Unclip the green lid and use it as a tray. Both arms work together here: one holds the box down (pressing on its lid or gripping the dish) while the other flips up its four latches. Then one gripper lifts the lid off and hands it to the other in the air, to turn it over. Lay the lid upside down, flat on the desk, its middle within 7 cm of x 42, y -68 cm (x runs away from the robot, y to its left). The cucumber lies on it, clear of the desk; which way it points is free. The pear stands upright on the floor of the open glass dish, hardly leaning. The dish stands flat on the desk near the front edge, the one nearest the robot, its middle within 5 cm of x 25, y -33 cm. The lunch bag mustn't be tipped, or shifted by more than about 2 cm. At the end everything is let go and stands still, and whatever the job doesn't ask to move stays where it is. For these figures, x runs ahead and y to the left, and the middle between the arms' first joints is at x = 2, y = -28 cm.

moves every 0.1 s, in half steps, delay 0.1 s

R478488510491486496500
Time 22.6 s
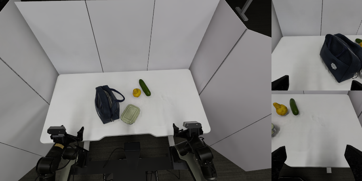C556 R570700326492558581600501509100 L418692320505550586600501493100

R455476522482474492500
R436468533477464487500
R426462540477460487500
R446472531486470492500
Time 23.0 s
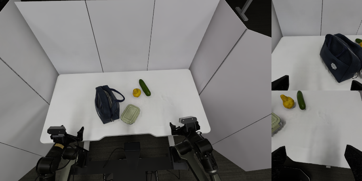C556 R563697329485567572598499522100 L418692320505550586600501493100

R447476536487472493500
R439480542485470492500
R444482539488472495500
R439484542487472498500
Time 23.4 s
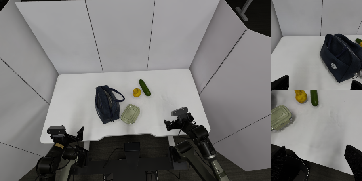C556 R554694334477575562593497538100 L418692320505550586600501493100

R433488545486470496500
R434490547486472496500
R431498549487472498500
R427504551487472498500
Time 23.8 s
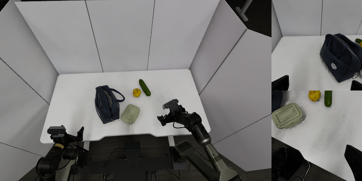C556 R545693340471582550586499552100 L418692320505550586600501493100

R424506553486470499500
R422512554487472500500
R424518553487472500500
R423522551488474499500
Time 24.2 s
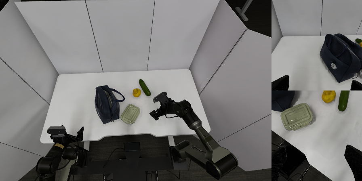C556 R533695348465586536577504564100 L418692320505550586600501493100

R441516539492480502500
R443522538492482502500
R440526540492480502500
R431534544490478503500
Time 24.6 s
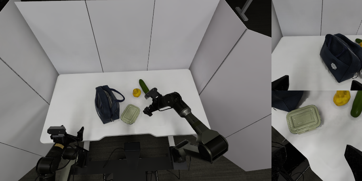C556 R523701355462589525569509572100 L418692320505550586600501493100

R446528534492484502500
R446532531495484503500
R443538533493484504500
R438546536492482502500
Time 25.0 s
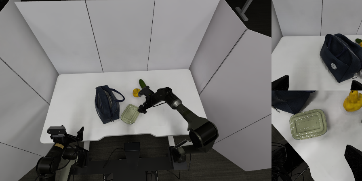C556 R514707360460590515562514577100 L418692320505550586600501493100

R450536529495486503500
R458532523495488503500
R463530520497490504500
R464528517497490504500
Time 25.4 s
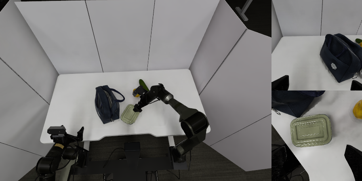C556 R507714364459591507556519581100 L418692320505550586600501493100

R467524515497492504500
R474518514499494503500
R477516512499494503500
R481514510
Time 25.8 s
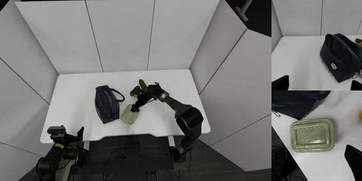C556 R503718365458591504553521582100 L418692320505550586600501493100

R481512510499496503500
R482510510498496501500
R483510511
R486508508501496502500
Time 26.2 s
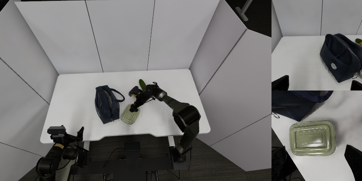C556 R501721366457590502551523583100 L418692320505550586600501493100

R488504504
R491502505
R493500504
R494500506
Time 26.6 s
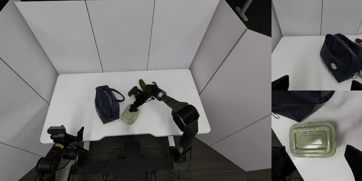C556 R500722367457590501550523583100 L418692320505550586600501493100

R494500506
R496500505
hold
hold
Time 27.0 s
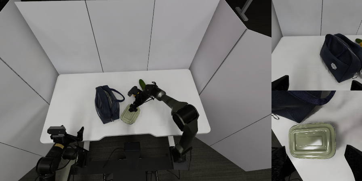C556 R500722367457590501550523584100 L418692320505550586600501493100

hold
hold
R493528504
R484556509
R480578509
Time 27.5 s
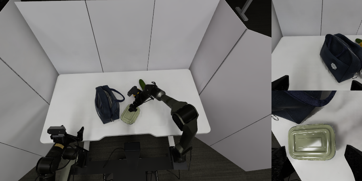C556 R499723368456590502549522584100 L418692320505550586600501493100

R488586502
R495584498
R509576491495500496500
R518572483493498490500
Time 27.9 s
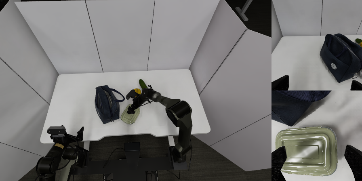C556 R496736369456590502550522584100 L418692320505550586600501493100

R516548484493498492484
R512526489497498495484
R513518491497498495492
R515522490497498495500
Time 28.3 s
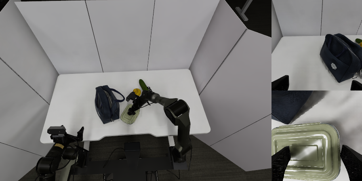C556 R496741368457590500550523583086 L418692320505550586600501493100

R515522490497498495500
R515522490497498495500
R516522484496484493500
R520526478495470491500
R520526471493458490500
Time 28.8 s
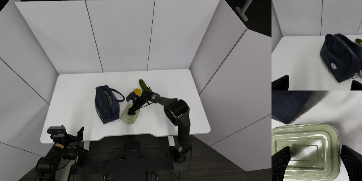C556 R496741369457590500548523585085 L418692320505550586600501493100

R524528469490452490500
R527528465489450488500
R526528463490448490500
R527528465490448490500
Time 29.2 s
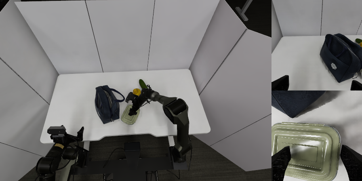C556 R496741368458590492529522593085 L418692320505550586600501493100

R526526468490448490500
R525526471491462491500
R525526475493476490500
R511502494498490496515
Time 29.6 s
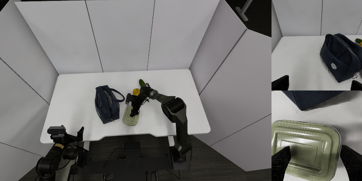C556 R496741366461590483509522597085 L418692320505550586600501493100

R495476512502498504515
R497446511509500509508
R499416507517502514500
R502420487512514501467
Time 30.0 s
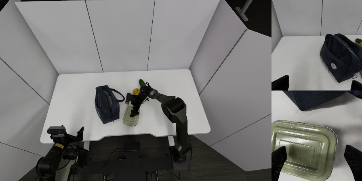C556 R496738367460591485506519598099 L418692320505550586600501493100

R504440466504528486467
R506462451499540478481
R508470448500544475500
R509470454504546478500
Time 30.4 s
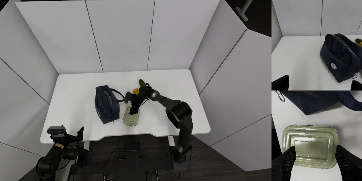C556 R496729362465593494520514597067 L418692320505550586600501493100

R509468459507548480500
R509470459510550485500
R509472459511550487500
R510476460514552492500
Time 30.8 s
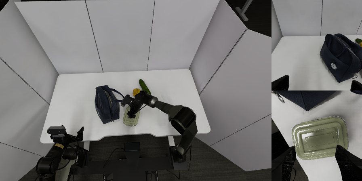C556 R496725354476597505545507589067 L418692320505550586600501493100

R510476460518552495500
R508480459520550498500
R508482459522550502500
R506486460523550508500
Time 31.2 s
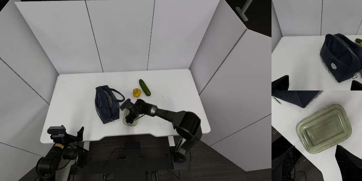C556 R497723347484597519566497575067 L418692320505550586600501493100

R506488460523548513500
R504490461521544518500
R504492466519538519500
R503492471517532518500
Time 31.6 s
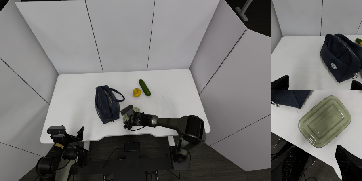C556 R497722339486593534582492556067 L418692320505550586600501493100

R503492485512520514500
R503492489509516513500
R501492490509512513500
R502492487508514514500
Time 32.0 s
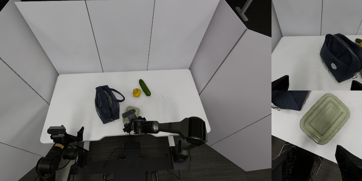C556 R497722335484590541588495547067 L418692320505550586600501493100

R502492487508514514500
R502492487508512514500
R501492488508512514500
R501492493506510511500
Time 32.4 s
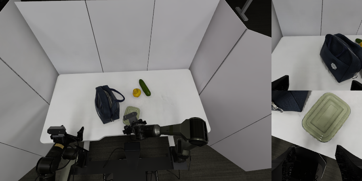C556 R497723332481587545591499541067 L418692320505550586600501493100

R502490499504506507500
R504490503505504504500
R506492503
R506492503
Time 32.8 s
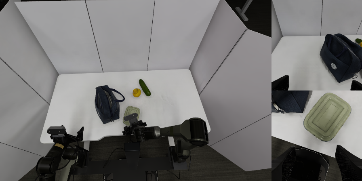C556 R496722331479586547592501539067 L418692320505550586600501493100

R506492503
R505494504
R504496503
hold
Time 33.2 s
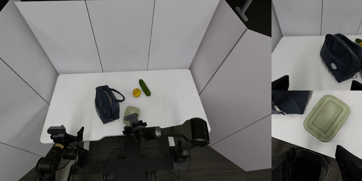C556 R497722332478585548592502539067 L418692320505550586600501493100

hold
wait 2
R495514503493514499500
R488528507488528499500
R482540510484538500500
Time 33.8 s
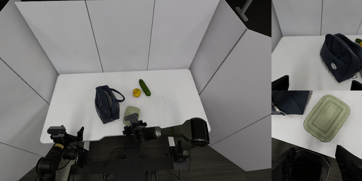C556 R496722332479585548593502536067 L418692320505550586600501493100

R481546510481544499500
R482548510481546499500
R484548509481546499500
R487550509483548498500
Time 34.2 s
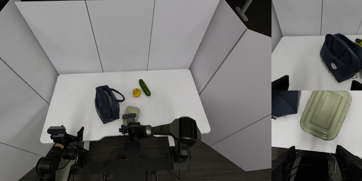C556 R493729333490590543599504515067 L418692320505550586600501493100

R487552509483548498500
R487556509486548499500
R490560510486546499500
R494560515490534499500
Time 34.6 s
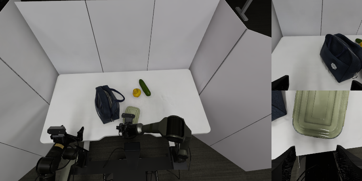C556 R491738334501593537599503489067 L418692320505550586600501493100

R499554519492524498500
R499546519495514498500
R496530522496508502500
R497520524497506504500
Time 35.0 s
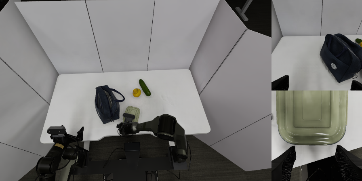C556 R492746337508594534597500477067 L418692320505550586600501493100

R497512524
R496510518
R494508510
R495506507500500500463
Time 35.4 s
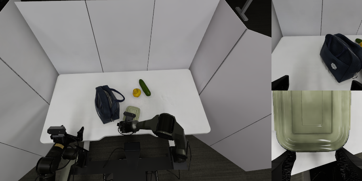C556 R492747339507594533597501475067 L418692320505550586600501493100

R495506507500500500463
R497506506500500500478
R497506506500500500484
R497504506498500501484
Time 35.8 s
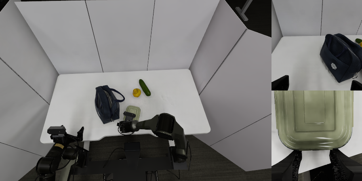C556 R492747339507594533597501475046 L418692320505550586600501493100

R497504504498500501484
R496492505491498505490
R494480506483498507490
R495480503485498506490
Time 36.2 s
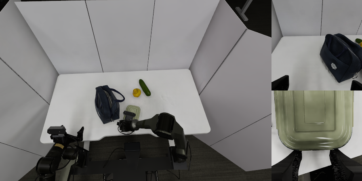C556 R492747341507595531597501475046 L418692320505550586600501493100

R496482500492500507490
R494484497
R495484498
R495486498
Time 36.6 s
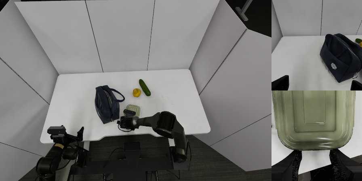C556 R491747341506596526597501475046 L418692320505550586600501493100

R494486497
R495488498
R496490497
R498494496
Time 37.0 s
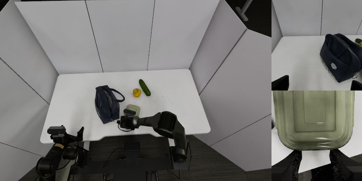C556 R491746341505596526597502475046 L418692320505550586600501493100

hold
hold
hold
hold
R517502493501482497490 L504490520499510512460
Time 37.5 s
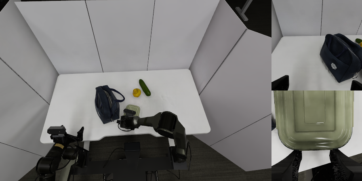C556 R491745341504596526597503475046 L418692320505550586600501493100

R534504486501466497490 L509482543502522524460
R546506484501454497490 L516474559502532533460
R549506485502448499490 L520468566507536537460
R546504489504446498490 L526470568508536536460
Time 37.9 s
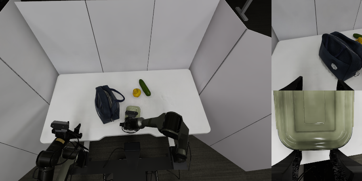C556 R497745338500597526600502492046 L419691326509553584597513481044

R546504493504446500490 L530472568510536535464
R546502496504446500490 L536476567510536535481
R544502497503446501490 L541478567510536535500
R543502499503446501490 L546482564512536535500
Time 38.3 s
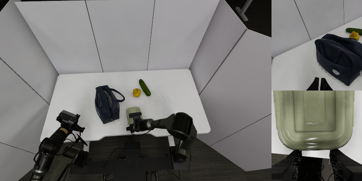C556 R505746336493596526598501521046 L424688336516554583587532463000

R541504500503446501490 L551484561513538532500
R539504501503446501490 L557488558513538532500
R540502503502446499490 L560490556513540532500
R538502507502448499490 L569494551513540527500
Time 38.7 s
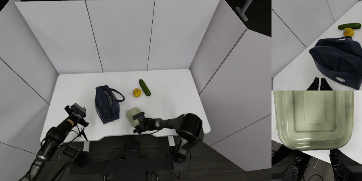C556 R513746336486596523587501549046 L432688346522554581569550448000

R538502507503448501490 L571498548514540526500
R534502509503450501490 L576502543513540525500
R533502510503452501490 L577504540514540526500
R528502510503456501490 L575504534515538524500
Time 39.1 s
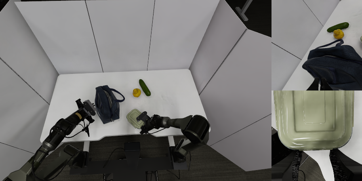C556 R520746337480596518570501572046 L443690353532555578547562437000

R524502510503462501490 L570504528515534519500
R518504508503468501490 L560502522513530516500
R510502506503480501490 L538498516510518510500
R507506501502490504490 L533496511508516507500
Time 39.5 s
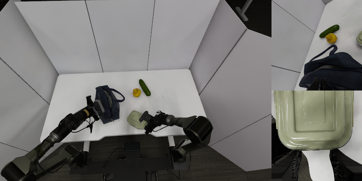C556 R524746339476596514554501584046 L453692357539555574527570434000

R505508497503496505490 L533498510506512503500
R506510499503498505490 L533498510507514505500
R504508500 L531498506505512502500
R504506500503500505490 L526496506505510502500
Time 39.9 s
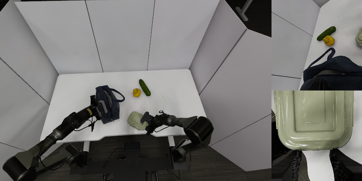C556 R525746338473595515550501587046 L457693358541555573518573434000

R504506500 L526496506505510502500
R504508500502498504490 L526496506505510502500
R505508502502500504490 L524496507506510503500
R505506502 L519494506504508503500
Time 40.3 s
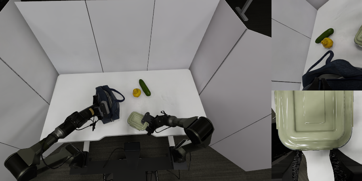C556 R525747338471594515549501587046 L460694358544555571514574434000

R504506500 L515492506503506501500
R504504500 L511492503
R503504501 L508492502
R503504501 L506494503
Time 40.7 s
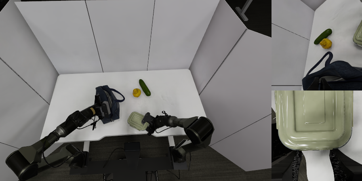C556 R525747338470594516549501587046 L461695359544556570509575435000

R503504501 L506494503
R503502501 L506494503
L504496503
hold
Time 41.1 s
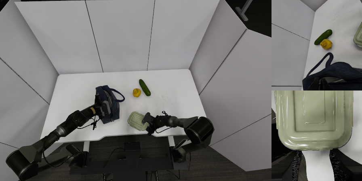C556 R525747338470594516549501587046 L462695359545555570510575435000

hold
hold
R500502500500500500516 L528512501506512506500
R500502500500500500516 L556522503510526515500
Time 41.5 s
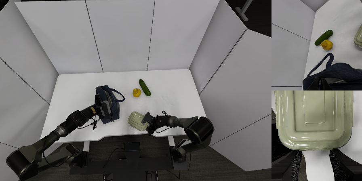C556 R525747338470594516549501587048 L462694359546555570510575435000

R502502499500500500512 L549518503509524513500
R517486489510496501500 L554522498510528515500
R532470480521490505500 L563526495513532516500
R532468483519490506500 L556522495511528512500
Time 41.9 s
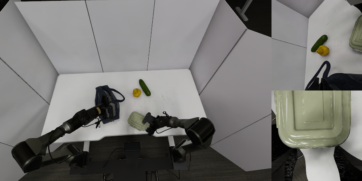C556 R527746338469593519550499587061 L471699359551555565494578438000

R519468492524480503500 L559526491511528512500
R507468496528474501500 L564530488512532514500
R501476497523478501500 L552524490508526511500
R507482510525478496500 L554528487511528512500
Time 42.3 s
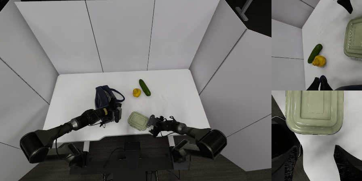C556 R530741336465589528543489590061 L482704358558556559479580444000

R515486519527478492500 L559532484511530512500
R516486521527480490500 L559534484510530510500
R519488526527480487500 L560540481508530511500
R522488531526484486500 L561546478506530511500
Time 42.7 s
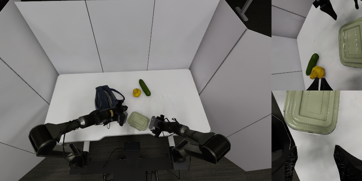C556 R533739339465586536533475591061 L491710356563557552466581452000

R525488534528484485500 L566552475505530509500
R518490524521488489500 L544536481503520505500
R518490524521488489500 L542540484500516504500
R520490528522486486500 L542550486496514505500
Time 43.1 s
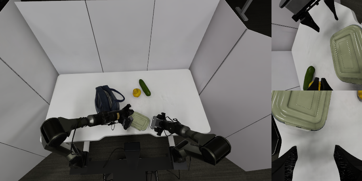C556 R536738343468584544525462589061 L500718352567560544456580459000

R524488535525484484500 L549564485494514506500
R517490527520488487500 L536548487496512505500
R518488529522486486500 L529552486496510505500
R522488531526482481500 L526560486492508507500
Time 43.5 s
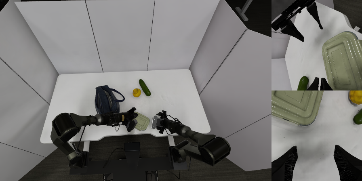C556 R540737348471580552516451585061 L507727350568563537450577460000

R522490531524484482500 L524558485492508507500
R519488535528478480500 L504554486491504509500
R521486539530476479500 L488552486492502514500
R516484537531470478500 L477554483491500516500
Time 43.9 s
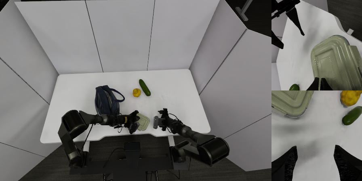C556 R544734354474575561503437578061 L510737349566568532446573458000

R509484534531466478500 L469558480490500519500
R499486528530462479500 L461566478488500525500
R494488522526460481500 L451582472486500528500
R484492509524456485500 L451580472486500528500
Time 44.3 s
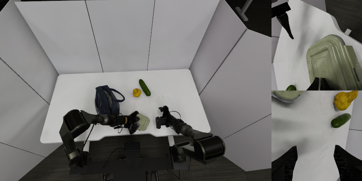C556 R546732360472567569482426564061 L509738348566568531445572457000

R477496499520454487500 L453576473486500528500
R469500485516452491500 L452576474486498528500
R464504476512450493500 L452576474486498528500
R461506462508446498500 L450576475488500529500
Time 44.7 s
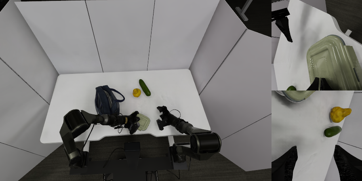C556 R543731360459561568463421549061 L510738348566568531446572457000

R458508452505446502500 L450576475488500529500
R460508442501448506500 L451576472488500529500
R463506440498454508500 L450576475486498528500
R469504446497462506500 L449576473486498528500
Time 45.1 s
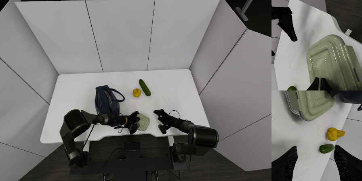C556 R538732354441558556452419534061 L510738348566568531445573458000

R474504453497470506500 L449576473486498528500
R481504460495478507500 L449576473486498528500
R486502466495482507500 L449576473486500528500
R486502471496486505500 L449576473486500528500
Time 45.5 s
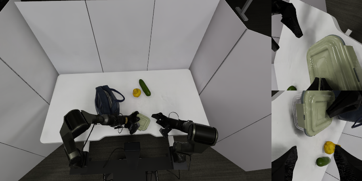C556 R535732347431556546450418527061 L510738348566568531446572458000

R487502473496486505500 L450576475486498528500
R488502474496488505500 L450576475486498528500
R489500476496488505500 L450576475486498528500
R489502476496488505500 L449576473487500530500
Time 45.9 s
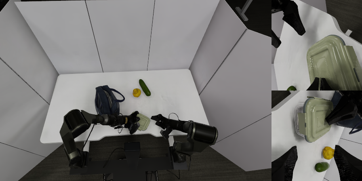C556 R533732344427555540450417524061 L510738348567568531446572458000

R492502481496492505500 L449576473487500530500
R496502488496496502500 L450576475486498528500
R498502492 L450576475486498528500
R496502493 L450576475487498530500
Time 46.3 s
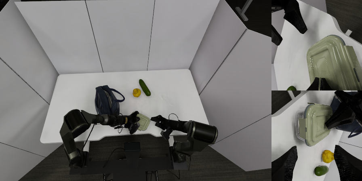C556 R532732342425555537450416523061 L510738348567568531446572457000

R496502493 L449576473487498530500
R496502493 L449576473487500530500
R497502495 L449576473487500530500
L449576473487500530500
L450576475487498530500
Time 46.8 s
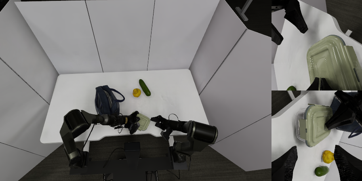C556 R532732342425555537451416524061 L510738348567568531446572457000

L450576475487498530500
R481522506500498504500 L449576473488500529500
R462544514501496511500 L449576473488500529500
R469538519504498507500 L449576473487500530500
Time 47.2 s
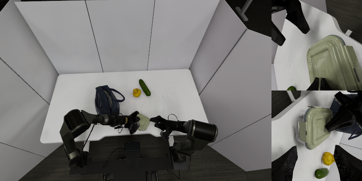C556 R530734341423554535452416524061 L510738348567568531446573458000

R476546522506502499500 L450576475486498528500
R477554521505502493500 L449576473486498528500
R469542526505502493500 L449576473487498530500
R464520531506502494500 L449576473487500530500
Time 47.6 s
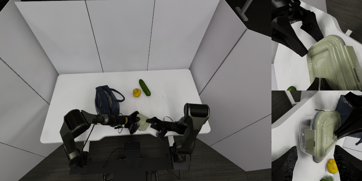C556 R525743343423554533451416525061 L510738348567568531446573458000

R476486527506504499500 L449576473487500530500
R489462522504504500500 L449576473487500530500
R505466513 L447576474487498530500
R515482506 L447576474487498530500
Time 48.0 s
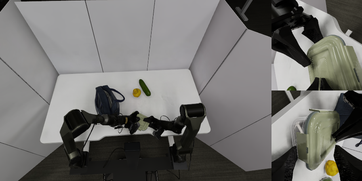C556 R521742344424555535451417525062 L510738348567568531446573457000

R516480500 L447576474487500530500
R520474498505500502500 L447576474487500530500
R516464500506500503500 L447576474487498530500
R511456503506500503500 L447576474487498530500
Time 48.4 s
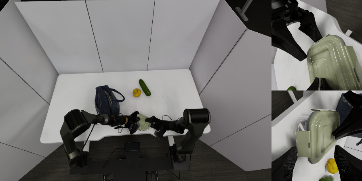C556 R525740343425557534449418526062 L510738348567568531446572457000

R528472510506494503500 L447576474487500530500
R547490515506490503500 L447576474487500530500
R526508540505484502500 L447576474487498530500
R497522558504480500500 L447576474487498530500
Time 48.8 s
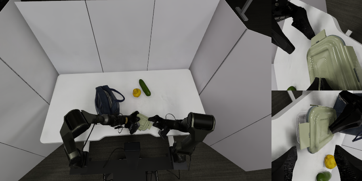C556 R529737344424556533450417524062 L510738348567568531446572457000

R477528576505480502500 L447576474488500529500
R481518558505488502500 L447576474487500530500
R469520551505490502500 L447576474487500530500
R455526552505488502500 L447576474487498530500
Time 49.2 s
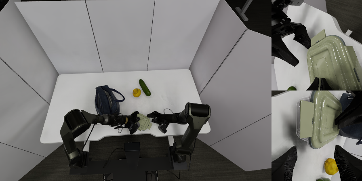C556 R527742352420555524448417518062 L510738348567568531446572458000

R464520542504490500500 L447576474487498530500
R465508524504496500500 L447576474488500529500
R462500505 L447576474487498530500
R472484504 L447576474487498530500
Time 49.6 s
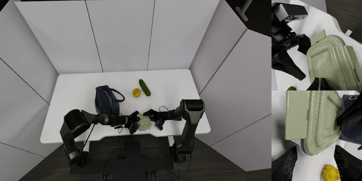C556 R520744356419554520448416515062 L510738348567568531446573458000

R488468507 L447576474487498530500
R502470512 L447576474487498530500
R509480516 L447576474487498530500
R508476523 L445576475487498530500
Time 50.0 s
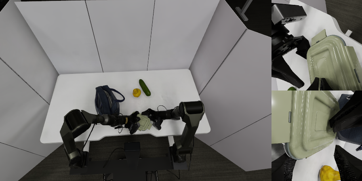C556 R518742356420556521446417516062 L511738348567568531446573458000

R508470532506500503500 L445576475487498530500
R508458532506500503500 L445576475487498530500
R505448529509500504500 L445576475487498530500
R510456522507500505500 L445576475487498530500
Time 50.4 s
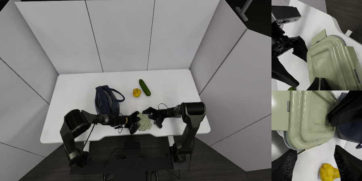C556 R520740359420557520446418517062 L511738348567568531446573458000

R517472514506500503500 L445576475487498530500
R522486511 L445576475487498530500
R523490513 L445576475487498530500
R522492511 L445576475487498530500
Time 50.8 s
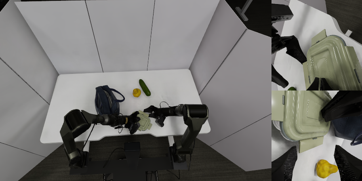C556 R522737359419556520447417516062 L511738348567568531446573458000

R520492512 L445576475487498530500
R519492510 L445576475487498530500
R519492510 L446576477487498530500
R513492511 L446576477487498530500
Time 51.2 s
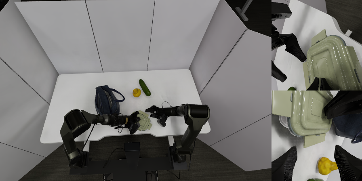C556 R525736359419555521447417516062 L511738348567568531446573458000

R507492510 L445576475487498530500
R503494510 L445576475487498530500
R502492512 L445576475487498530500
R504492512 L445576475487498530500
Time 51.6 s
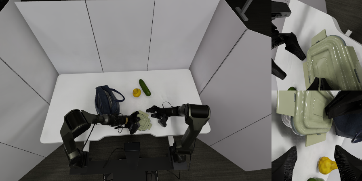C556 R526736359419555520447417516062 L511738348567568531446573458000

R504492512 L445576475487498530500
R503494510 L445576475487498530500
R502496508 L445576475487498530500
R500498504 L445576475487498530500
L445576475487498530500
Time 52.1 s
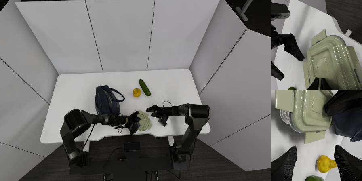C556 R527736360419555521447416514062 L511738348567568531446573458000

L445576475487498530500
L445576475487498530500
R485490506504510498460 L462550484493498520500
R472480511507520496460 L480526493497498511500
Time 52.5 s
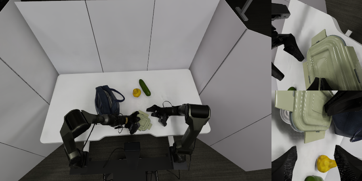C556 R527735361419555522447416514055 L511738348567568531446573458000

R466478509508526493460 L486514496499500507500
R470482500505532493472 L489486497500498500500
R475482491502536492486 L493460499503498494500
R481488490501532493500 L496452500506498490500
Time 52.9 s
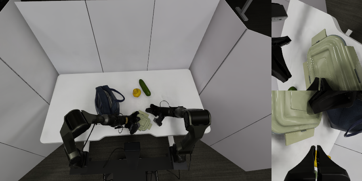C556 R521730362424554535447416515000 L511738348567567531446573458000

R485494481494534494500 L465458494508496489540
R486500474488536495500 L434474488510494490540
R491504475487530498500 L435486490510494493540
R490516473482526496500 L428496498511490494530
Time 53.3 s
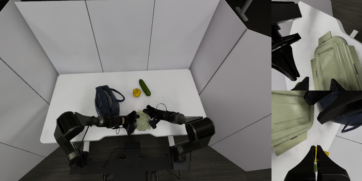C556 R516727359432556547450417525000 L506732347571562535451578461038

R486524469477524495500 L420504500512486496516
R482528467475522495500 L420510500512486498506
R479534461471520493500 L417510502514484501500
R474538457468518492500 L412508505517482502500
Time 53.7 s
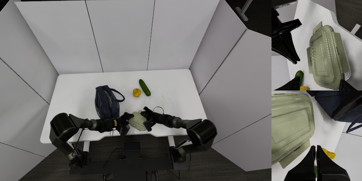C556 R512729355438561549453421539000 L495733346569558543455581463061

R475538459470514491500 L415506503515484503500
R490544465473510487500 L445502503510490501500
R505554468475508484500 L471498502504494500500
R510542476482504487500 L487496500
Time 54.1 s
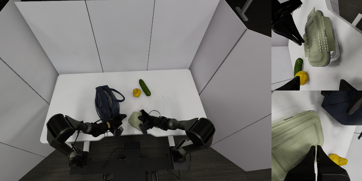C556 R509734349444570544453429553000 L484734347565555552457583465062

R516540480485504485500 L489496497
R519540481486502487500 L489498497
R521542480487500484500 L491500496
R518534483489500488500 L493500495
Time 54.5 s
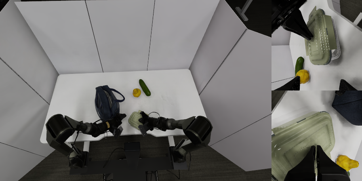C556 R510738347448575541451434558000 L483733347565555552458584466062

R523538479488500486500 L496500497
R526542477487500484500
R527546474486500483500
R530550472485502481500
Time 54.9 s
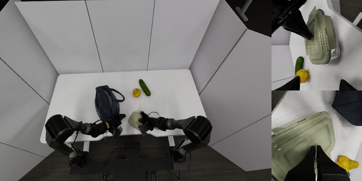C556 R510738347448575541451434557000 L483733347565555553458584466062

R534554470484500479500
R536556469483500477500
R536554469481502478500
R536552469482500480500
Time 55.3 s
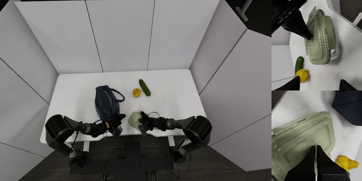C556 R510738347448575541451434557000 L483733347565555553458584465062

R534550470482502480500
R534550470484502479500
R536550469484500479500
R536550469484500479500
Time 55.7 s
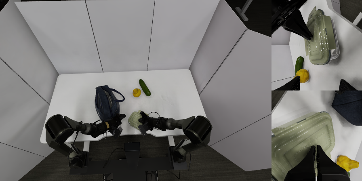C556 R510738347448575541451434558000 L483733347565555553458584465062

R536550469484502479500
R536550469484500479500
R536550469484500479500
R536550469482502480500
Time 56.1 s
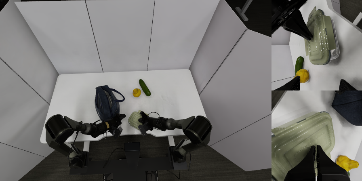C556 R509738348448575541451434557000 L483733347565555553458584465062

R536550469484500479500
R536550469484500479500 L515518519500490500500
R536550469484500479500 L531536536499478498500
R536550469484500479500 L540540544498474496500
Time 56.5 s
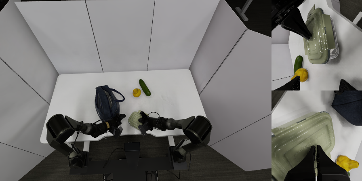C556 R509738348448575541451434558000 L483735348563556554458583463062

R536550469484500479500 L545540549503472496500
R536550469484500479500 L547542545504472498500
R536550469484500479500 L552528533506482499500
R536550469484500479500 L554510523504490498500
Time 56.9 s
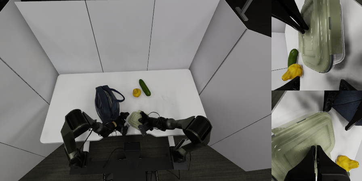C556 R509738348448575541451434558000 L489743355554556563464583457062

R536550469484500479500 L538484516
R536550469484500479500 L522468506
R536550469484500479500 L510472501
R536550469484500479500 L509474500
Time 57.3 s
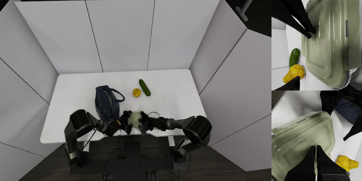C556 R509738348448575541451434558000 L493742357551556565465583456062

R536550469484500479500 L506480503
R536550469484500479500 L502480508
R536550469484500479500 L496476514504502495500
R536550469484500479500 L491472516507502496500
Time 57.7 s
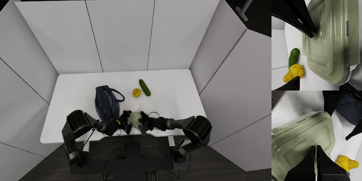C556 R509738348448575541451434558000 L493741357550558564464582455062

R536550469484500479500 L494460515506502494500
R536550469484500479500 L499452512506502494500
R536550469484500479500 L495470482504502495500
R536550469484500479500 L487494455504504495500
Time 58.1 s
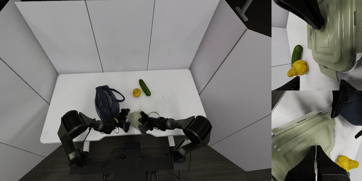C556 R509738348448575541451434558000 L490737359551556565465583456062

R536550469484500479500 L487510455
R536550469484500479500 L511518453500504496500
R536550469484500479500 L538522452500502496500
R536550469484500479500 L544528451500502496500
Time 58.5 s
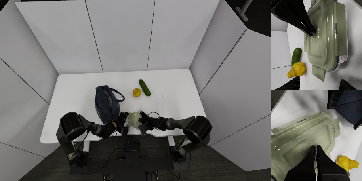C556 R509738348448575541451434558000 L489738351553556564464583457062

R536550469484500479500 L544534456
R536550469484500479500 L549530460503502496500
R536550469484500479500 L546516489
R536550469484500479500 L543502516
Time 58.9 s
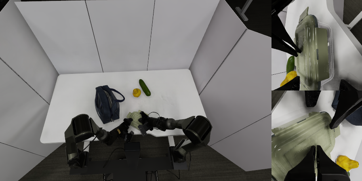C556 R509738348448575541451434558000 L495744344553557563463582457062

R536550469484500479500 L529478520
R536550469484500479500 L517462511
R536550469484500479500 L505470497
R536550469484500479500 L501478488
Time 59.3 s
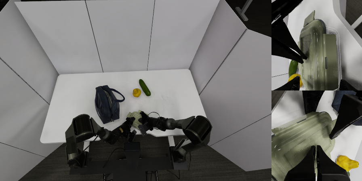C556 R509738348448575541451434558000 L498742345554556563463583458062

R536550469484500479500 L499476485
R536550469484500479500 L497472479
R536550469484500479500 L503466480
R536550469484500479500 L507464483
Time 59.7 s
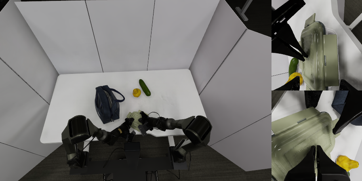C556 R509738348448575541451434558000 L497740343553557563463582457062

R536550469484500479500 L517466489
R536550469484500479500 L527466495
R536550469484500479500 L532484487502498492482
R536550469484500479500 L532500480501496488482
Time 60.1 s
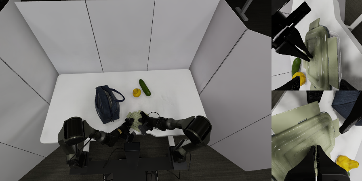C556 R509738348448575541451434558000 L498736341553556563463583457058

R536550469484500479500 L529510478500496487491
R536550469484500479500 L522508486499496489500
R536550469484500479500 L518506488499496489500
R536550469484500479500 L518504488500496491500
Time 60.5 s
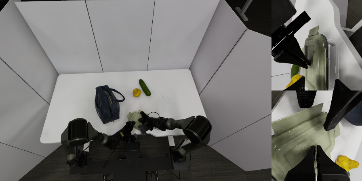C556 R509738348448575541451434558000 L500738338554555564467584456045

R536550469484500479500 L517506486501496490500
R536550469484500479500 L517506486501496490500
R536550469484500479500 L518506488501496488500
R536550469484500479500 L517506489499498489500
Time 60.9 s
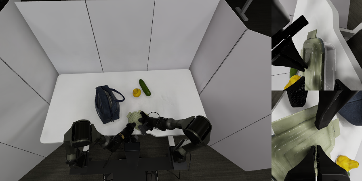C556 R509738348448575541451434558000 L501740336555553565471585455045

R536550469484500479500 L516502491500498491500
R536550469484500479500 L514498492501500493460
R536550469484500479500 L513498495502500495460
R536550469484500479500 L512496498502500495470
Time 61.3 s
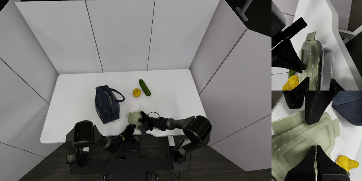C556 R509738348448575541451434558000 L502741334555552565473585454020

R536550469484500479500 L511496499503500496490
R536550469484500479500 L511498499501500497495
R536550469484500479500 L510498497501500497495
R536550469484500479500 L508498498501500497495
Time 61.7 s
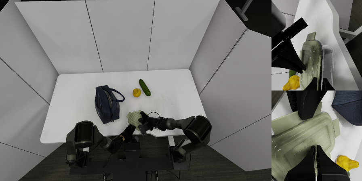C556 R509738348448575541451434558000 L502741334555552566474585455005

R536550469484500479500 L508498498
R536550469484500479500 L506498499
R536550469484500479500 L506498499
R536550469484500479500 L506498499
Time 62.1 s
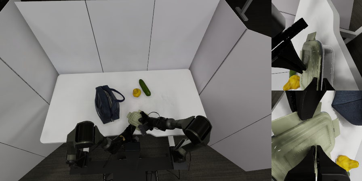C556 R509738348448575541452434558000 L502741335555551566475586455005

R535550468484500479500 L504498500
R535550468484500479500 L504498500
R535550468484500479500 L504498498
R535550468484500479500 L504498498
R535550468482500480500
R535550468482500480500
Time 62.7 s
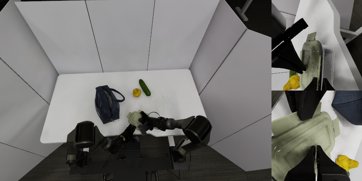C556 R510738348448575541451434558000 L503741335555551566475586455005

R519528481490500490500
R502504492498498496500
R489490501502498504500
R506472494507502508500
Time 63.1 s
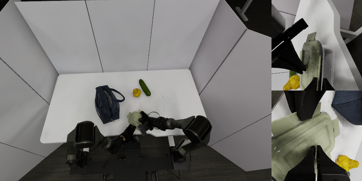C556 R509738348448575541452434558000 L503741335555551566475586455005

R521448489513504516500
R530438484517504518500 L494502501
R538436486513514525540 L492504502
R542436493507522530540 L492504502
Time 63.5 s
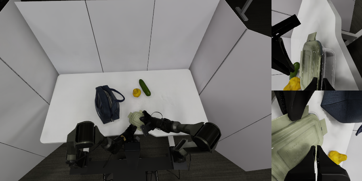C556 R512729347442566548459426553006 L504740334556550566476586455005

R541440500501526536540 L492504502
R539442504499528539538 L492504502
R537446501499526539524 L492504502
R536448499499526539509 L494504501
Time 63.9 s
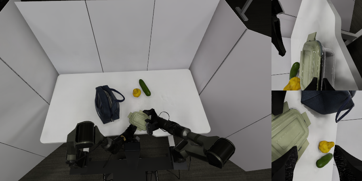C556 R518718348438552559483418554064 L504740334556551566476586455005

R536450499497526540500 L496502502
R535454497495524541500 L496500502
R532458496492524543500 L499476507502500499495
R529462495490522544500 L503450510505500497495
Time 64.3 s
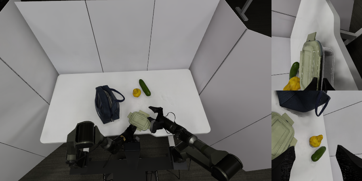C556 R524708349437536569511417554069 L504740334556551565475586455005

R524468498487520543500 L509428520509500495495
R521472500485518540500 L515418528510498493495
R512484501487510530500 L516434525508498493495
R510492501485510526500 L520434532509498491495
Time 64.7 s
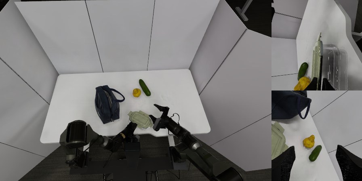C556 R528701349439524575536424554069 L505730336557547567476588459005

R506494503484508525500 L523430538509498491495
R507492505482508526500 L525424541509498488495
R507494508482508526500 L529422546508502486495
R505492509482508526500 L530422552508504485495
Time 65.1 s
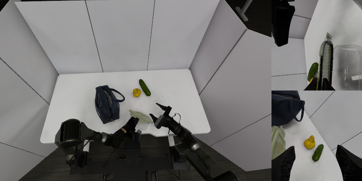C556 R530699350439522576549435558069 L508721342559541570480591463005

R501490511482508526500 L536420553508508485495
R500494509484506518500 L530436538508508486495
R501498511482506517500 L524436544510514490495
R501500515478506519500 L520436550511518492495
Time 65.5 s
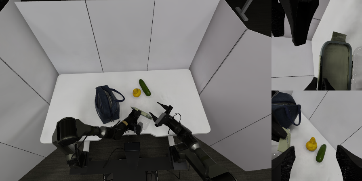C556 R530697351439520577559447561069 L511712350563536569484593467005

R503504519476508522500 L521426564512522489495
R500504513482504517500 L516440546510516490495
R500502513480504518500 L516438546510516490495
R502502517476506520500 L514430551512516489495
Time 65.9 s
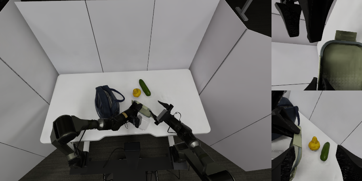C556 R531697353440522577566459563069 L513705359570531564483595473005

R502504517476506520500 L512432551512514489495
R503506519472508524500 L510428556514518488495
R503508519470508525500 L511428553514520488495
R502506517475508521500 L510440540510516490495
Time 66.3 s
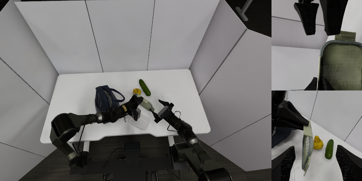C556 R531697356440525576572476565069 L515697367577524559485597479005

R504508516475508521500 L505456538508516493495
R506510515475508521500 L503468539504516495495
R506510515474508519500 L502470538503516496495
R503508510483504511500 L498478533502512499495
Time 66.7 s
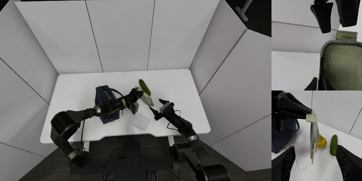C556 R532698358440528575577493563069 L515692374582521553485598484005

R501506506489502506500 L494480526500510500495
R500504504 L495484521500508500495
R499504503 L494486519500506500495
R500504504 L494486519500506500495
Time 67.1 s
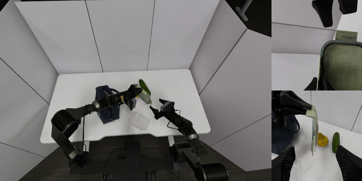C556 R532698359440529575578499563069 L513691378584523549482597485005

R502504504 L494486519502506499495
L497484520502506499495
L500484516
L501484511
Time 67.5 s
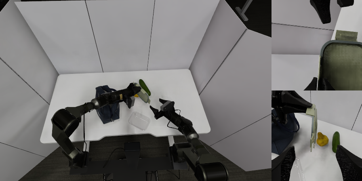C556 R532698359440530574578500563069 L511692381585525547479597485005

L503484505
L503482505
L503482505
L503482505
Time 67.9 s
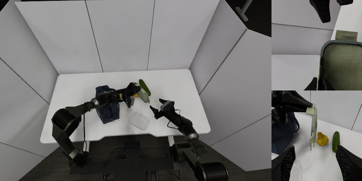C556 R532699359440530574578500563069 L511692381585526546479597485005

L503486505
L502492504
L501496502
hold
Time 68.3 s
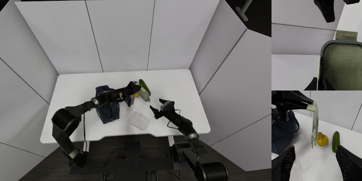C556 R532699359440530574578500563069 L511690382586524546481597486005

hold
R485504515501500502500
R473506526502498504500
R472506529
R481510528
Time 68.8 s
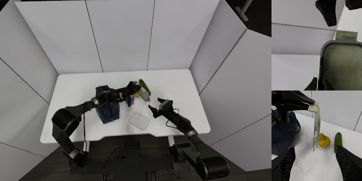C556 R530699361439529573577502564069 L512690382586524546481597486005

R486514524
R488516520501504497500
R488512516
R491508512
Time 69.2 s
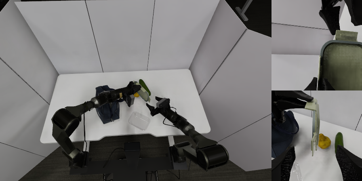C556 R527702365440530574578502563069 L512690382586524546481597486005

R491506512
R488504511
R488504511
R490500507
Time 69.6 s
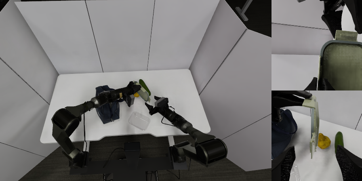C556 R526704368441531574578502562069 L512690382586524546481597486005

R495498503502500499460
R496496500504500498460
R497498499502498499460
R497500499502498499465
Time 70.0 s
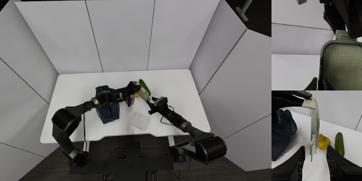C556 R525704368441531574579502562028 L512690382586524546481597486005

R497500499502500499478
R497498499502500499494
R499500498500500500495
R499500498500500500495
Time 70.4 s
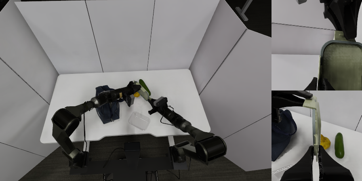C556 R525704369441531574578501562006 L511689382586523546481597486005

hold
hold
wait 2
L501500497498500501532
L501502497498500501532
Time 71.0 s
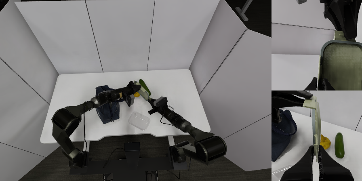C556 R525704369441531574578501562006 L511689382586523546481597486010

L502500499498500501523
hold
hold
hold
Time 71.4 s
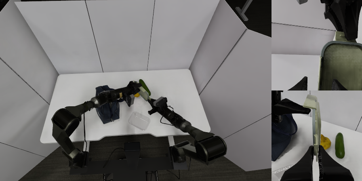C556 R524704368441531574578501562006 L512689382586524546481597485036

hold
hold
hold
L485494494502498499500
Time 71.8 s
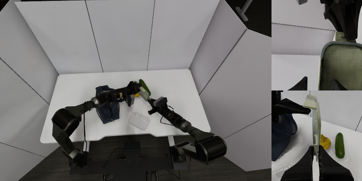C556 R524704368441531574578501562006 L512689382586524546481597485036

L472486486
R513494511494510510495 L459480479502496499500
R525488525489522522495 L453480480502494499500
R534482534486530533495 L462496502491484496540
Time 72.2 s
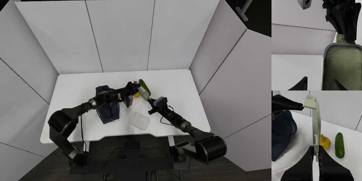C556 R525704369441531575579503561006 L509686379585523547481597486036

R538478541486536537495 L475512525479474495540
R541478542486536537495 L481526540468466495540
R541478542486536537495 L485532540462464493525
R542482539487534539495 L490534535462464493512
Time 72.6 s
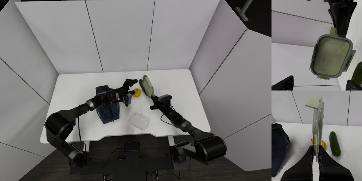C556 R531702374451527583587523544006 L504687382579526556486596475088

R543484538487534539495 L490540533460466494500
R544484535489534538495 L489542531460466494500
R544482535490534540495 L489544531459466492500
R546486534490534540495 L488544529459466492500
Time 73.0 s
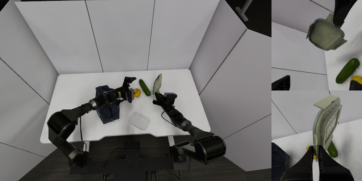C556 R538700379462525589587544524006 L503692388568536564495589455095

R547490532490532540495 L490546528459466492500
R548492529490532540495 L489544526461468491500
R547492527490532540495 L491546525460468490500
R546492525491532539495 L490546524459470491500
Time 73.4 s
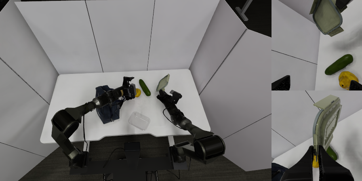C556 R545699383474524594578563505006 L501698392557547567509578438095

R547494524491534539495 L492546523459470491500
R548496522493534538495 L494546519459472492500
R548498522494532540495 L493548520459472491500
R549498519494532540495 L490548519459472491500
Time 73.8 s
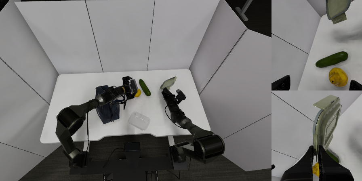C556 R553698385487525596561578488006 L500704395548559565525562425095

R548498517495532541495 L488548520460470490500
R546500514497532540495 L486548521460470490500
R546504514496532539495 L487548523459470488500
R545506512496532539495 L487550523459470488500
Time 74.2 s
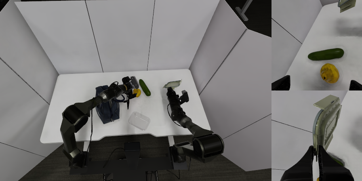C556 R560699387499526596539589476006 L499710398542570558540544419095

R547506511499532539495 L487550523458470486500
R549510510499532539495 L488548520458472486500
R549512510499532539495 L489546517458472486500
R550514509500534538495 L493544513457474484500
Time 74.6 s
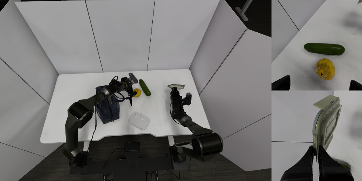C556 R568701388511530595514594469006 L498717401538579549556522420095

R555518509500534538495 L495542512457476484500
R562530510500532534495 L495530507469484489500
R570538512502530529495 L495520503483490493500
R555532513504522520495 L496510502492496498500
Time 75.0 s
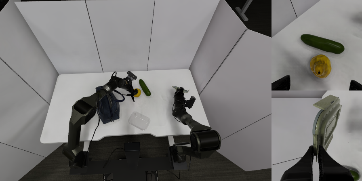C556 R577706388522535591487593467006 L498723403539584537566503425095

R538544507500510513495 L497506504
R525560500495500512495 L496508505
R518574495491496512495 L495508503
R499578482484496513495 L495508503
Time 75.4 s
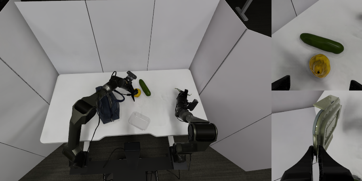C556 R584715388525540588475591466006 L498723403539585536567501425095

R483576473481496515495 L496504502
R477570467481496515495
R476578468476498515495
R476584468473498517495
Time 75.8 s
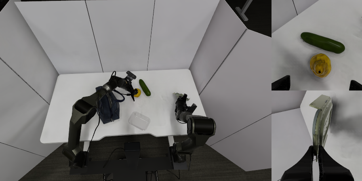C556 R583726384521549584468585458006 L497723403539585536567500426095

R479578473475498516495
R482574476478498514495
R486566483481498510495
R488556486484498509495
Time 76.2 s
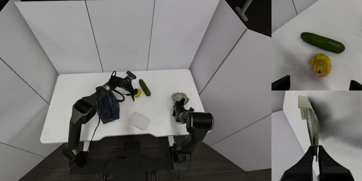C556 R580737380516561578462577448006 L497723403539585536567500426095

R493538490489498506495
R496530493493498504495
R497528495495498503495
R498526496495498503495
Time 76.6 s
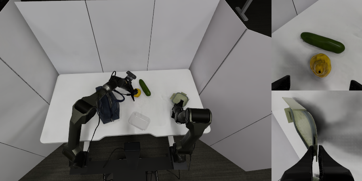C556 R579743379514566574460572444006 L497724403539585536567500426095

R498526496495498503495
R500524496495500503495
R498522496496500505495
R499522498
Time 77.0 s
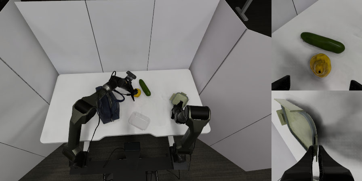C556 R578747378512568572459570441006 L497724403539585536567500426095

R499516498
R500510500
R500506500
R499506498
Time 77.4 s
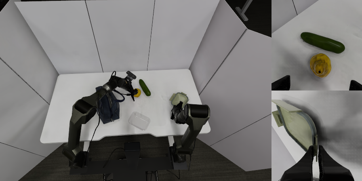C556 R578748378512569572458569441006 L497724403539585536567500426095

R499506498
R499506498
R501504497
R501504497
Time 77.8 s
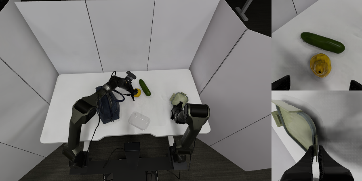C556 R578749378512569572458569441006 L497724403539585536567500426095

hold
hold
hold
hold
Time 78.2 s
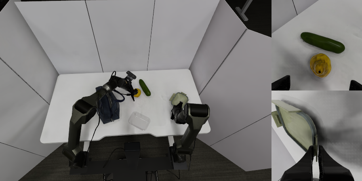C556 R578749378511569572458569441006 L497724403539585536567500426095

R500500500498500501514 L512526509
R500500500498500501512 L525552521
R500500500498500501508 L529556523
L534560525
L539558526505502497500
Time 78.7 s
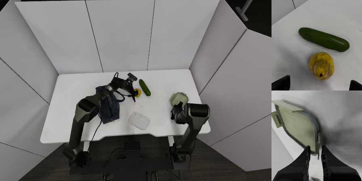C556 R578749378511569572458569441017 L499733405537587534567500426095

L540550524507502496500
R497476481504498498500 L536542519507502496500
R493452463510498497500 L533532519507502496500
R493460463508498498500 L526514515506500494500
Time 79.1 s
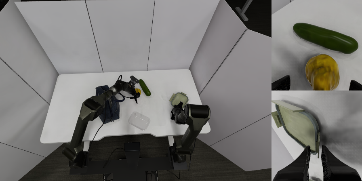C556 R578747377511568572458569442017 L502744408537586534567500426095

R495452473510494493500 L525506512504500495500
R496436484511490487500 L525504512505500497500
R495420487514486483500 L525508512505502497500
R496444488509488488500 L520506507
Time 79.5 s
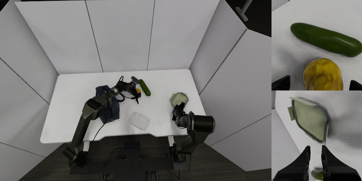C556 R578736373511562578462575446017 L504747410538586534567500426095

R486474503499480482540 L516500505
R474494519489472476540 L515492506
R464496533486464471540 L514488504505500497460
R461492542487460468524 L514488504505500497460
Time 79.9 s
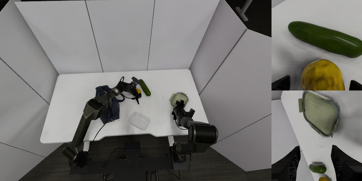C556 R575731374508561579476578442058 L505749410538586534567500426088

R460496540487460468511 L513490502504500498467
R458498536487458468500 L511490503504500498482
R459498534486460471500 L506462503504500498483
R463498529488464474500 L504436503502500499483
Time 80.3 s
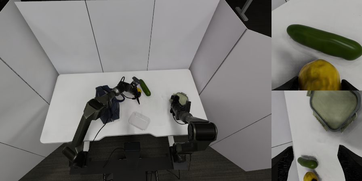C556 R569730381501565576503576435075 L507748410539585535567500425065

R468498524490470478500 L501426502500500500483
R468498524492468477500 L502416483498498501490
R465498528492466477500 L504414466496494502490
R469498523494472481500 L505430463495492503490
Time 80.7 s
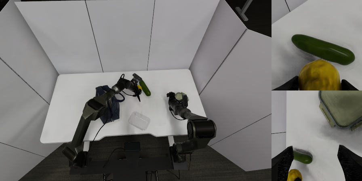C556 R564729385497569572523571433075 L508738410539585536567501426065

R469498522494472481500 L511456444494488506490
R470500521493472479500 L511480428490484507490
R469500523493470479500 L512492414489480508490
R477500517495480487500 L507498437492486507490
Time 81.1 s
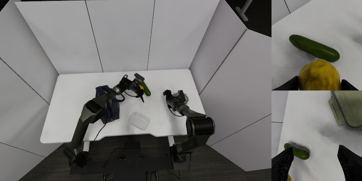C556 R560728388493572569541565436075 L511730402535587536572500431065

R477500517495480487500 L502500437495486507490
R474500519494476485500 L499502430497484506490
R469500523494472481500 L500502420498482505490
R476500518495478487500 L503496439499486503490
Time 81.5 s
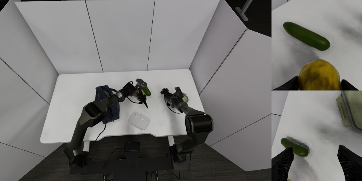C556 R557728391491575566552560439075 L512731390528589535577501437065

R476500518495476487500 L503494439501488502490
R474502519494474485500 L498494433503486501490
R469500522495472482500 L496496421504484500490
R473500517495478487500 L499496439504488498490
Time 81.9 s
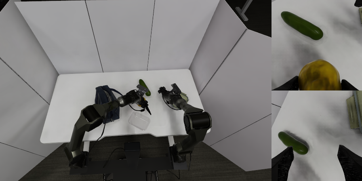C556 R553728394489578562564553445075 L513731378524590538582503442065

R475502516495478487500 L496494438504488498490
R474502519496474484500 L492494434505490497490
R469502522495470482500 L488496420506488494490
R475502516496478488500 L491494441504492495490
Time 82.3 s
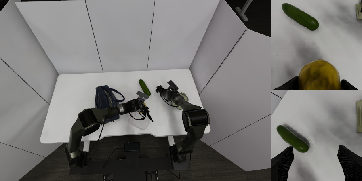C556 R550728397488580559574546452075 L513731366522588541585503447065

R476502518496476488500 L488494440505492493490
R472502520497474486500 L484494433505492493490
R467502523496472484500 L482496421507492492490
R473502517496478488500 L486496441505494493490
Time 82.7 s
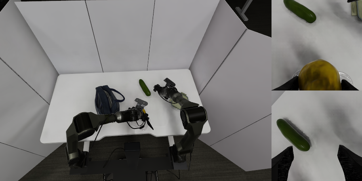C556 R547728400486582555583540461075 L512730354523586544587502451065

R469502522496472484500 L489496472503496496490
R463502529496462480500 L492496493
R455502534494454476500 L491496500
R451502536493452474500 L491498500
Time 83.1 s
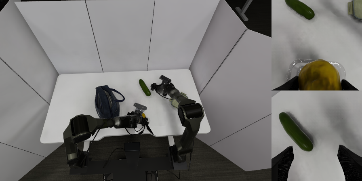C556 R542728404485585551591531474075 L511730349525585546588500453065

R450504534494452476500 L491498500
R452506533494452476500 L491498500
R454508532494450476500 L492498502
R454508532495450478500 L494498501
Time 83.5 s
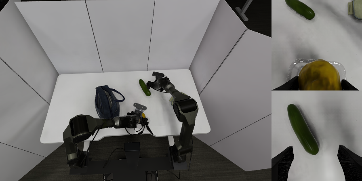C556 R535729411484589543598519498075 L511730349525585546588500453065

R466506521496464484500 L496500500
R468508517497468486500 L496500502
R469506514498470488500
R468506517498468488500
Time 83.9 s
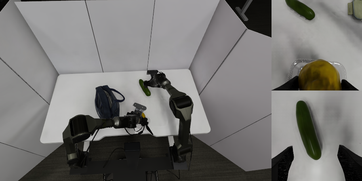C556 R530730415484591538598510518075 L511730349525585546588500453065

R476504511499476489500
R477504508498480492500
R479504507498480492500
R477506508498480492500
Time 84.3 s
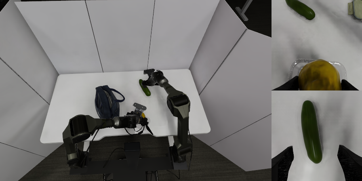C556 R527731417484593534595505530075 L511730349525585546588500453065

R477506508498478492500
R477506508498478492500
R481504506499482494500
R485502501501488497500
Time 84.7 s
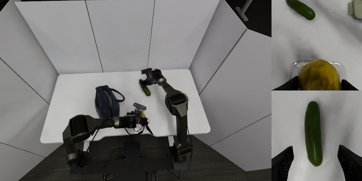C556 R525732418485594531592502539075 L511730349525585546588500453065

R488500499502494499500
R489500501
R489500501
R489500501
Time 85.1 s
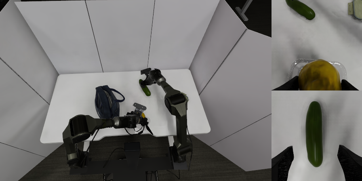C556 R525732418485594531591501541075 L511730349525585546588500453065

R491500500
R495500503
hold
hold
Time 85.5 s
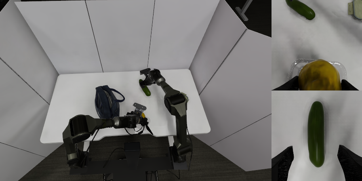C556 R524732418484594531591501542075 L511730349525585546588500453065

hold
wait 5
R498528508 L499526503
R493556517 L499550507
R491566521500502500500 L496562509
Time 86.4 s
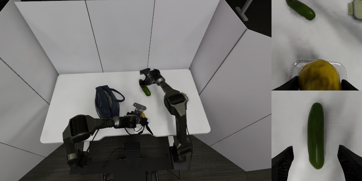C556 R523734419484594531591501542075 L511730349525585547588500453065

R493568520 L496578505
R491564521500504500500 L497584499
R490552519 L501572497
R491544516 L500558496
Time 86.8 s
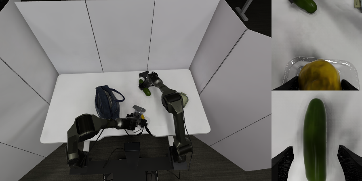C556 R522746422485594531591501542075 L510741351524585547588501453065

R494526510 L498536496
R497510506 L498522496
R498500501501502502460 L496516497498502501517
R498498501501502502460 L495514496498502501517
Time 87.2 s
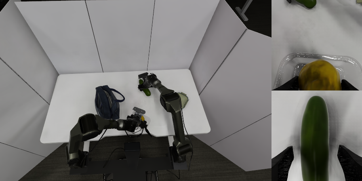C556 R521751424485594531591500542068 L510745351525584548588500453067

R500498500500502500466 L495514496498502501512
R501498497498502501482 L495514496
R501498497498502501483 L495512496
R499498498498502501483 L496508497
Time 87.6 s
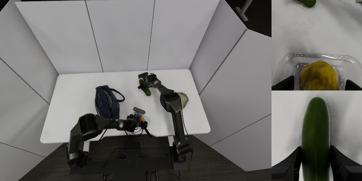C556 R521750424485594532591500542043 L510746350525585547588500453081

L497504499
hold
hold
R508462498 L498468496502498499500
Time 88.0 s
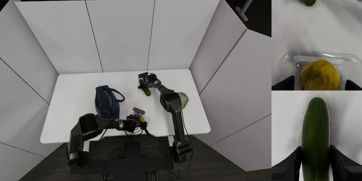C556 R521750424485594532591501541043 L510747350525585547588500453081

R515426499 L496438493
R539406497500506500490 L491412487
R558398498502514499490 L487398480
R579426496500524500490 L478400485502498499500
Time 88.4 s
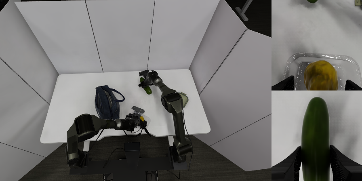C556 R524741423486594531592501540043 L508739349525585547588500453081

R591456492500532500490 L467408490503496496500
R583478489499530498490 L466424496503494496500
R584494484496530497490 L454434500504492495500
R586498483499532498490 L440440503504490495500
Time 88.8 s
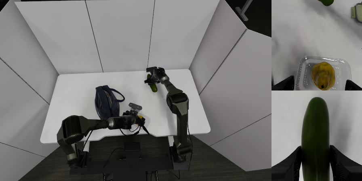C556 R536733422490594532597501525043 L504725348526583549589499455081

R586498483499532498490 L438444507504488495500
R588496482502534499490 L434442508504488495500
R587496480504534498490 L429444507504486495500
R580496479504532498490 L429448504504488495500
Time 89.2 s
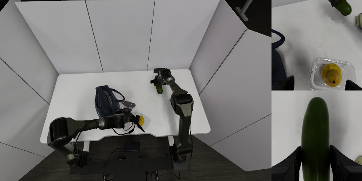C556 R549733418497595531600501507043 L495716349526581553592497460081

R582496476504532500490 L453466501504492498500
R584496470504534500490 L475482500
R578498471504532500490 L490492499
R578498467504532498490 L495494498
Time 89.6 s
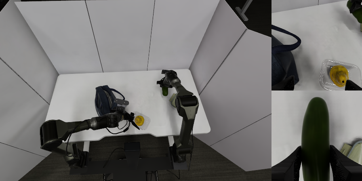C556 R561732414503595531599501488043 L488712350524579556593496465081

R577500463504534498490 L495494498
R573500463504532498490 L495494498
R573500458504532500490 L495494498
R569500456504532500490 L496496497
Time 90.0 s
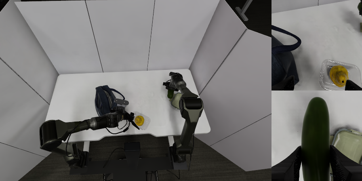C556 R573732407510595530595500470043 L488711350524579556593496465081

R566500458504530500490
R546500471504520498490
R537500476504516498490
R532500476504514498490
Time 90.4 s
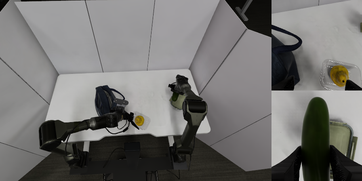C556 R582732401514595529589500455043 L487711350524579556594496465081

R532502476504514500490
R531502477502512499490
R526500481502510499490
R521500484502508499490
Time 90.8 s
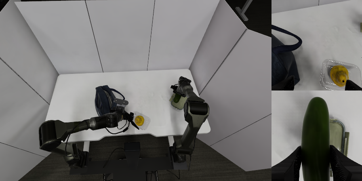C556 R586732397516594529586501449043 L487711350524579556594496465081

R519500485502508499490
R519502485504508498490
R520502487504508498490
R518500488504506498490
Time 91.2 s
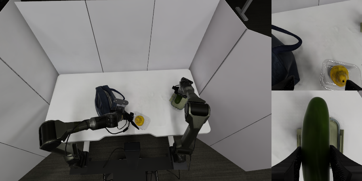C556 R588733395517594528583501445043 L487711350524579556594496465081

R514500492
R509500495
R506500499
R506500499
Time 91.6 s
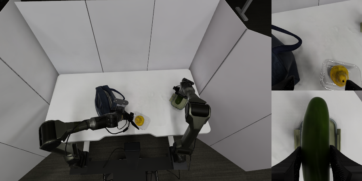C556 R589733394518594528582501443043 L487711350524579556594496465081

R506500499
R506500499
R505500497
R504500498
hold
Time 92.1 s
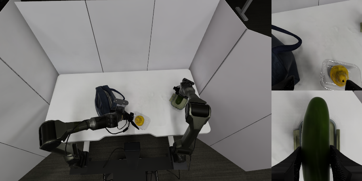C556 R590733394519594529582501443043 L487711350524579556593496465081

hold
hold
R504530498
R507558496500502500490
R507576496
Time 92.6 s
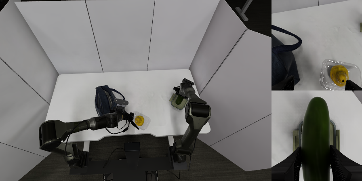C556 R590734394519594530582502443042 L487711350524579556593496465081

R504582498
R502566499
R500550500
R499532498
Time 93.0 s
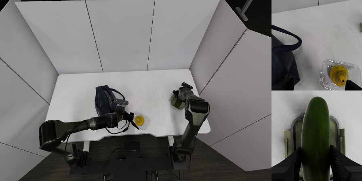C556 R591744394519593531582502442042 L487711350524579556593496465081

R498528492494500501490
R498520492494500501520
R497514495494500501520
R497512495496500500514
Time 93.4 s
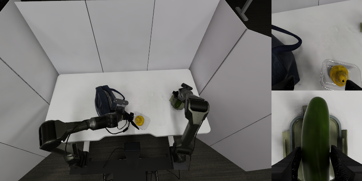C556 R591746394519593530582502442054 L487711350524579556593496465081

R497512495
R498508496
R498506496
hold
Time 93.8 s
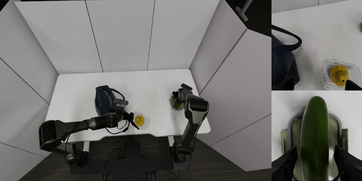C556 R591748394519594529582501442061 L487711350524579556593496465081

R502470499
R503438501
R501412497
R496398497
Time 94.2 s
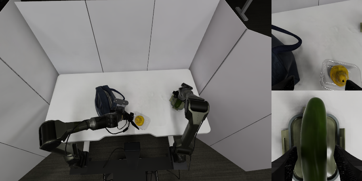C556 R591744393520594528581500442061 L487711350524579556593496465081

R489392483
R484390470
R478388455
R474390448
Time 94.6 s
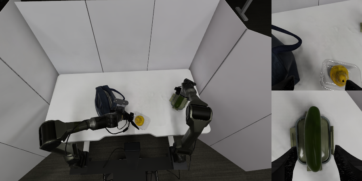C556 R590727390520594528581500441061 L487711350524579556593496465081

R480424463
R488458482
R494482497
R495488503
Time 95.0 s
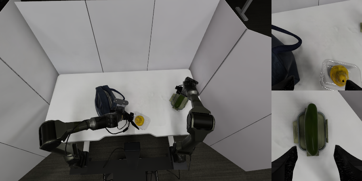C556 R588717384520594527581500441061 L487711350524579556593496465081

R495488503
R495490503
R496492502
R499496503
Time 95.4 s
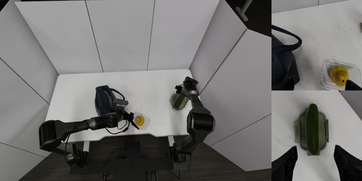C556 R587716384519594528581501442061 L487711350524579556593496465081

hold
hold
hold
hold
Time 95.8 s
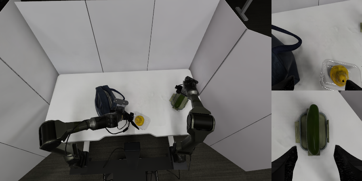C556 R587715384519594529581501442061 L487711350524579556593496465081

hold
hold
hold
hold
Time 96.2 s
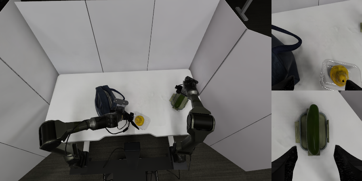C556 R587715384519594529581501442061 L487711350524579556593496465081

hold
hold
hold
hold
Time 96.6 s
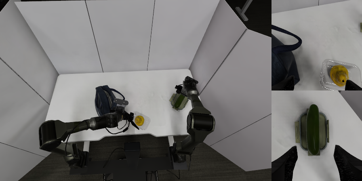C556 R587715384519594529581501442061 L487711350524579556593496465081

hold
hold
hold
hold
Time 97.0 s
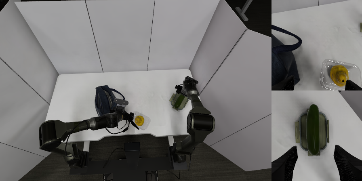C556 R587715384519594529581501442061 L487711350524579556593496465081

done
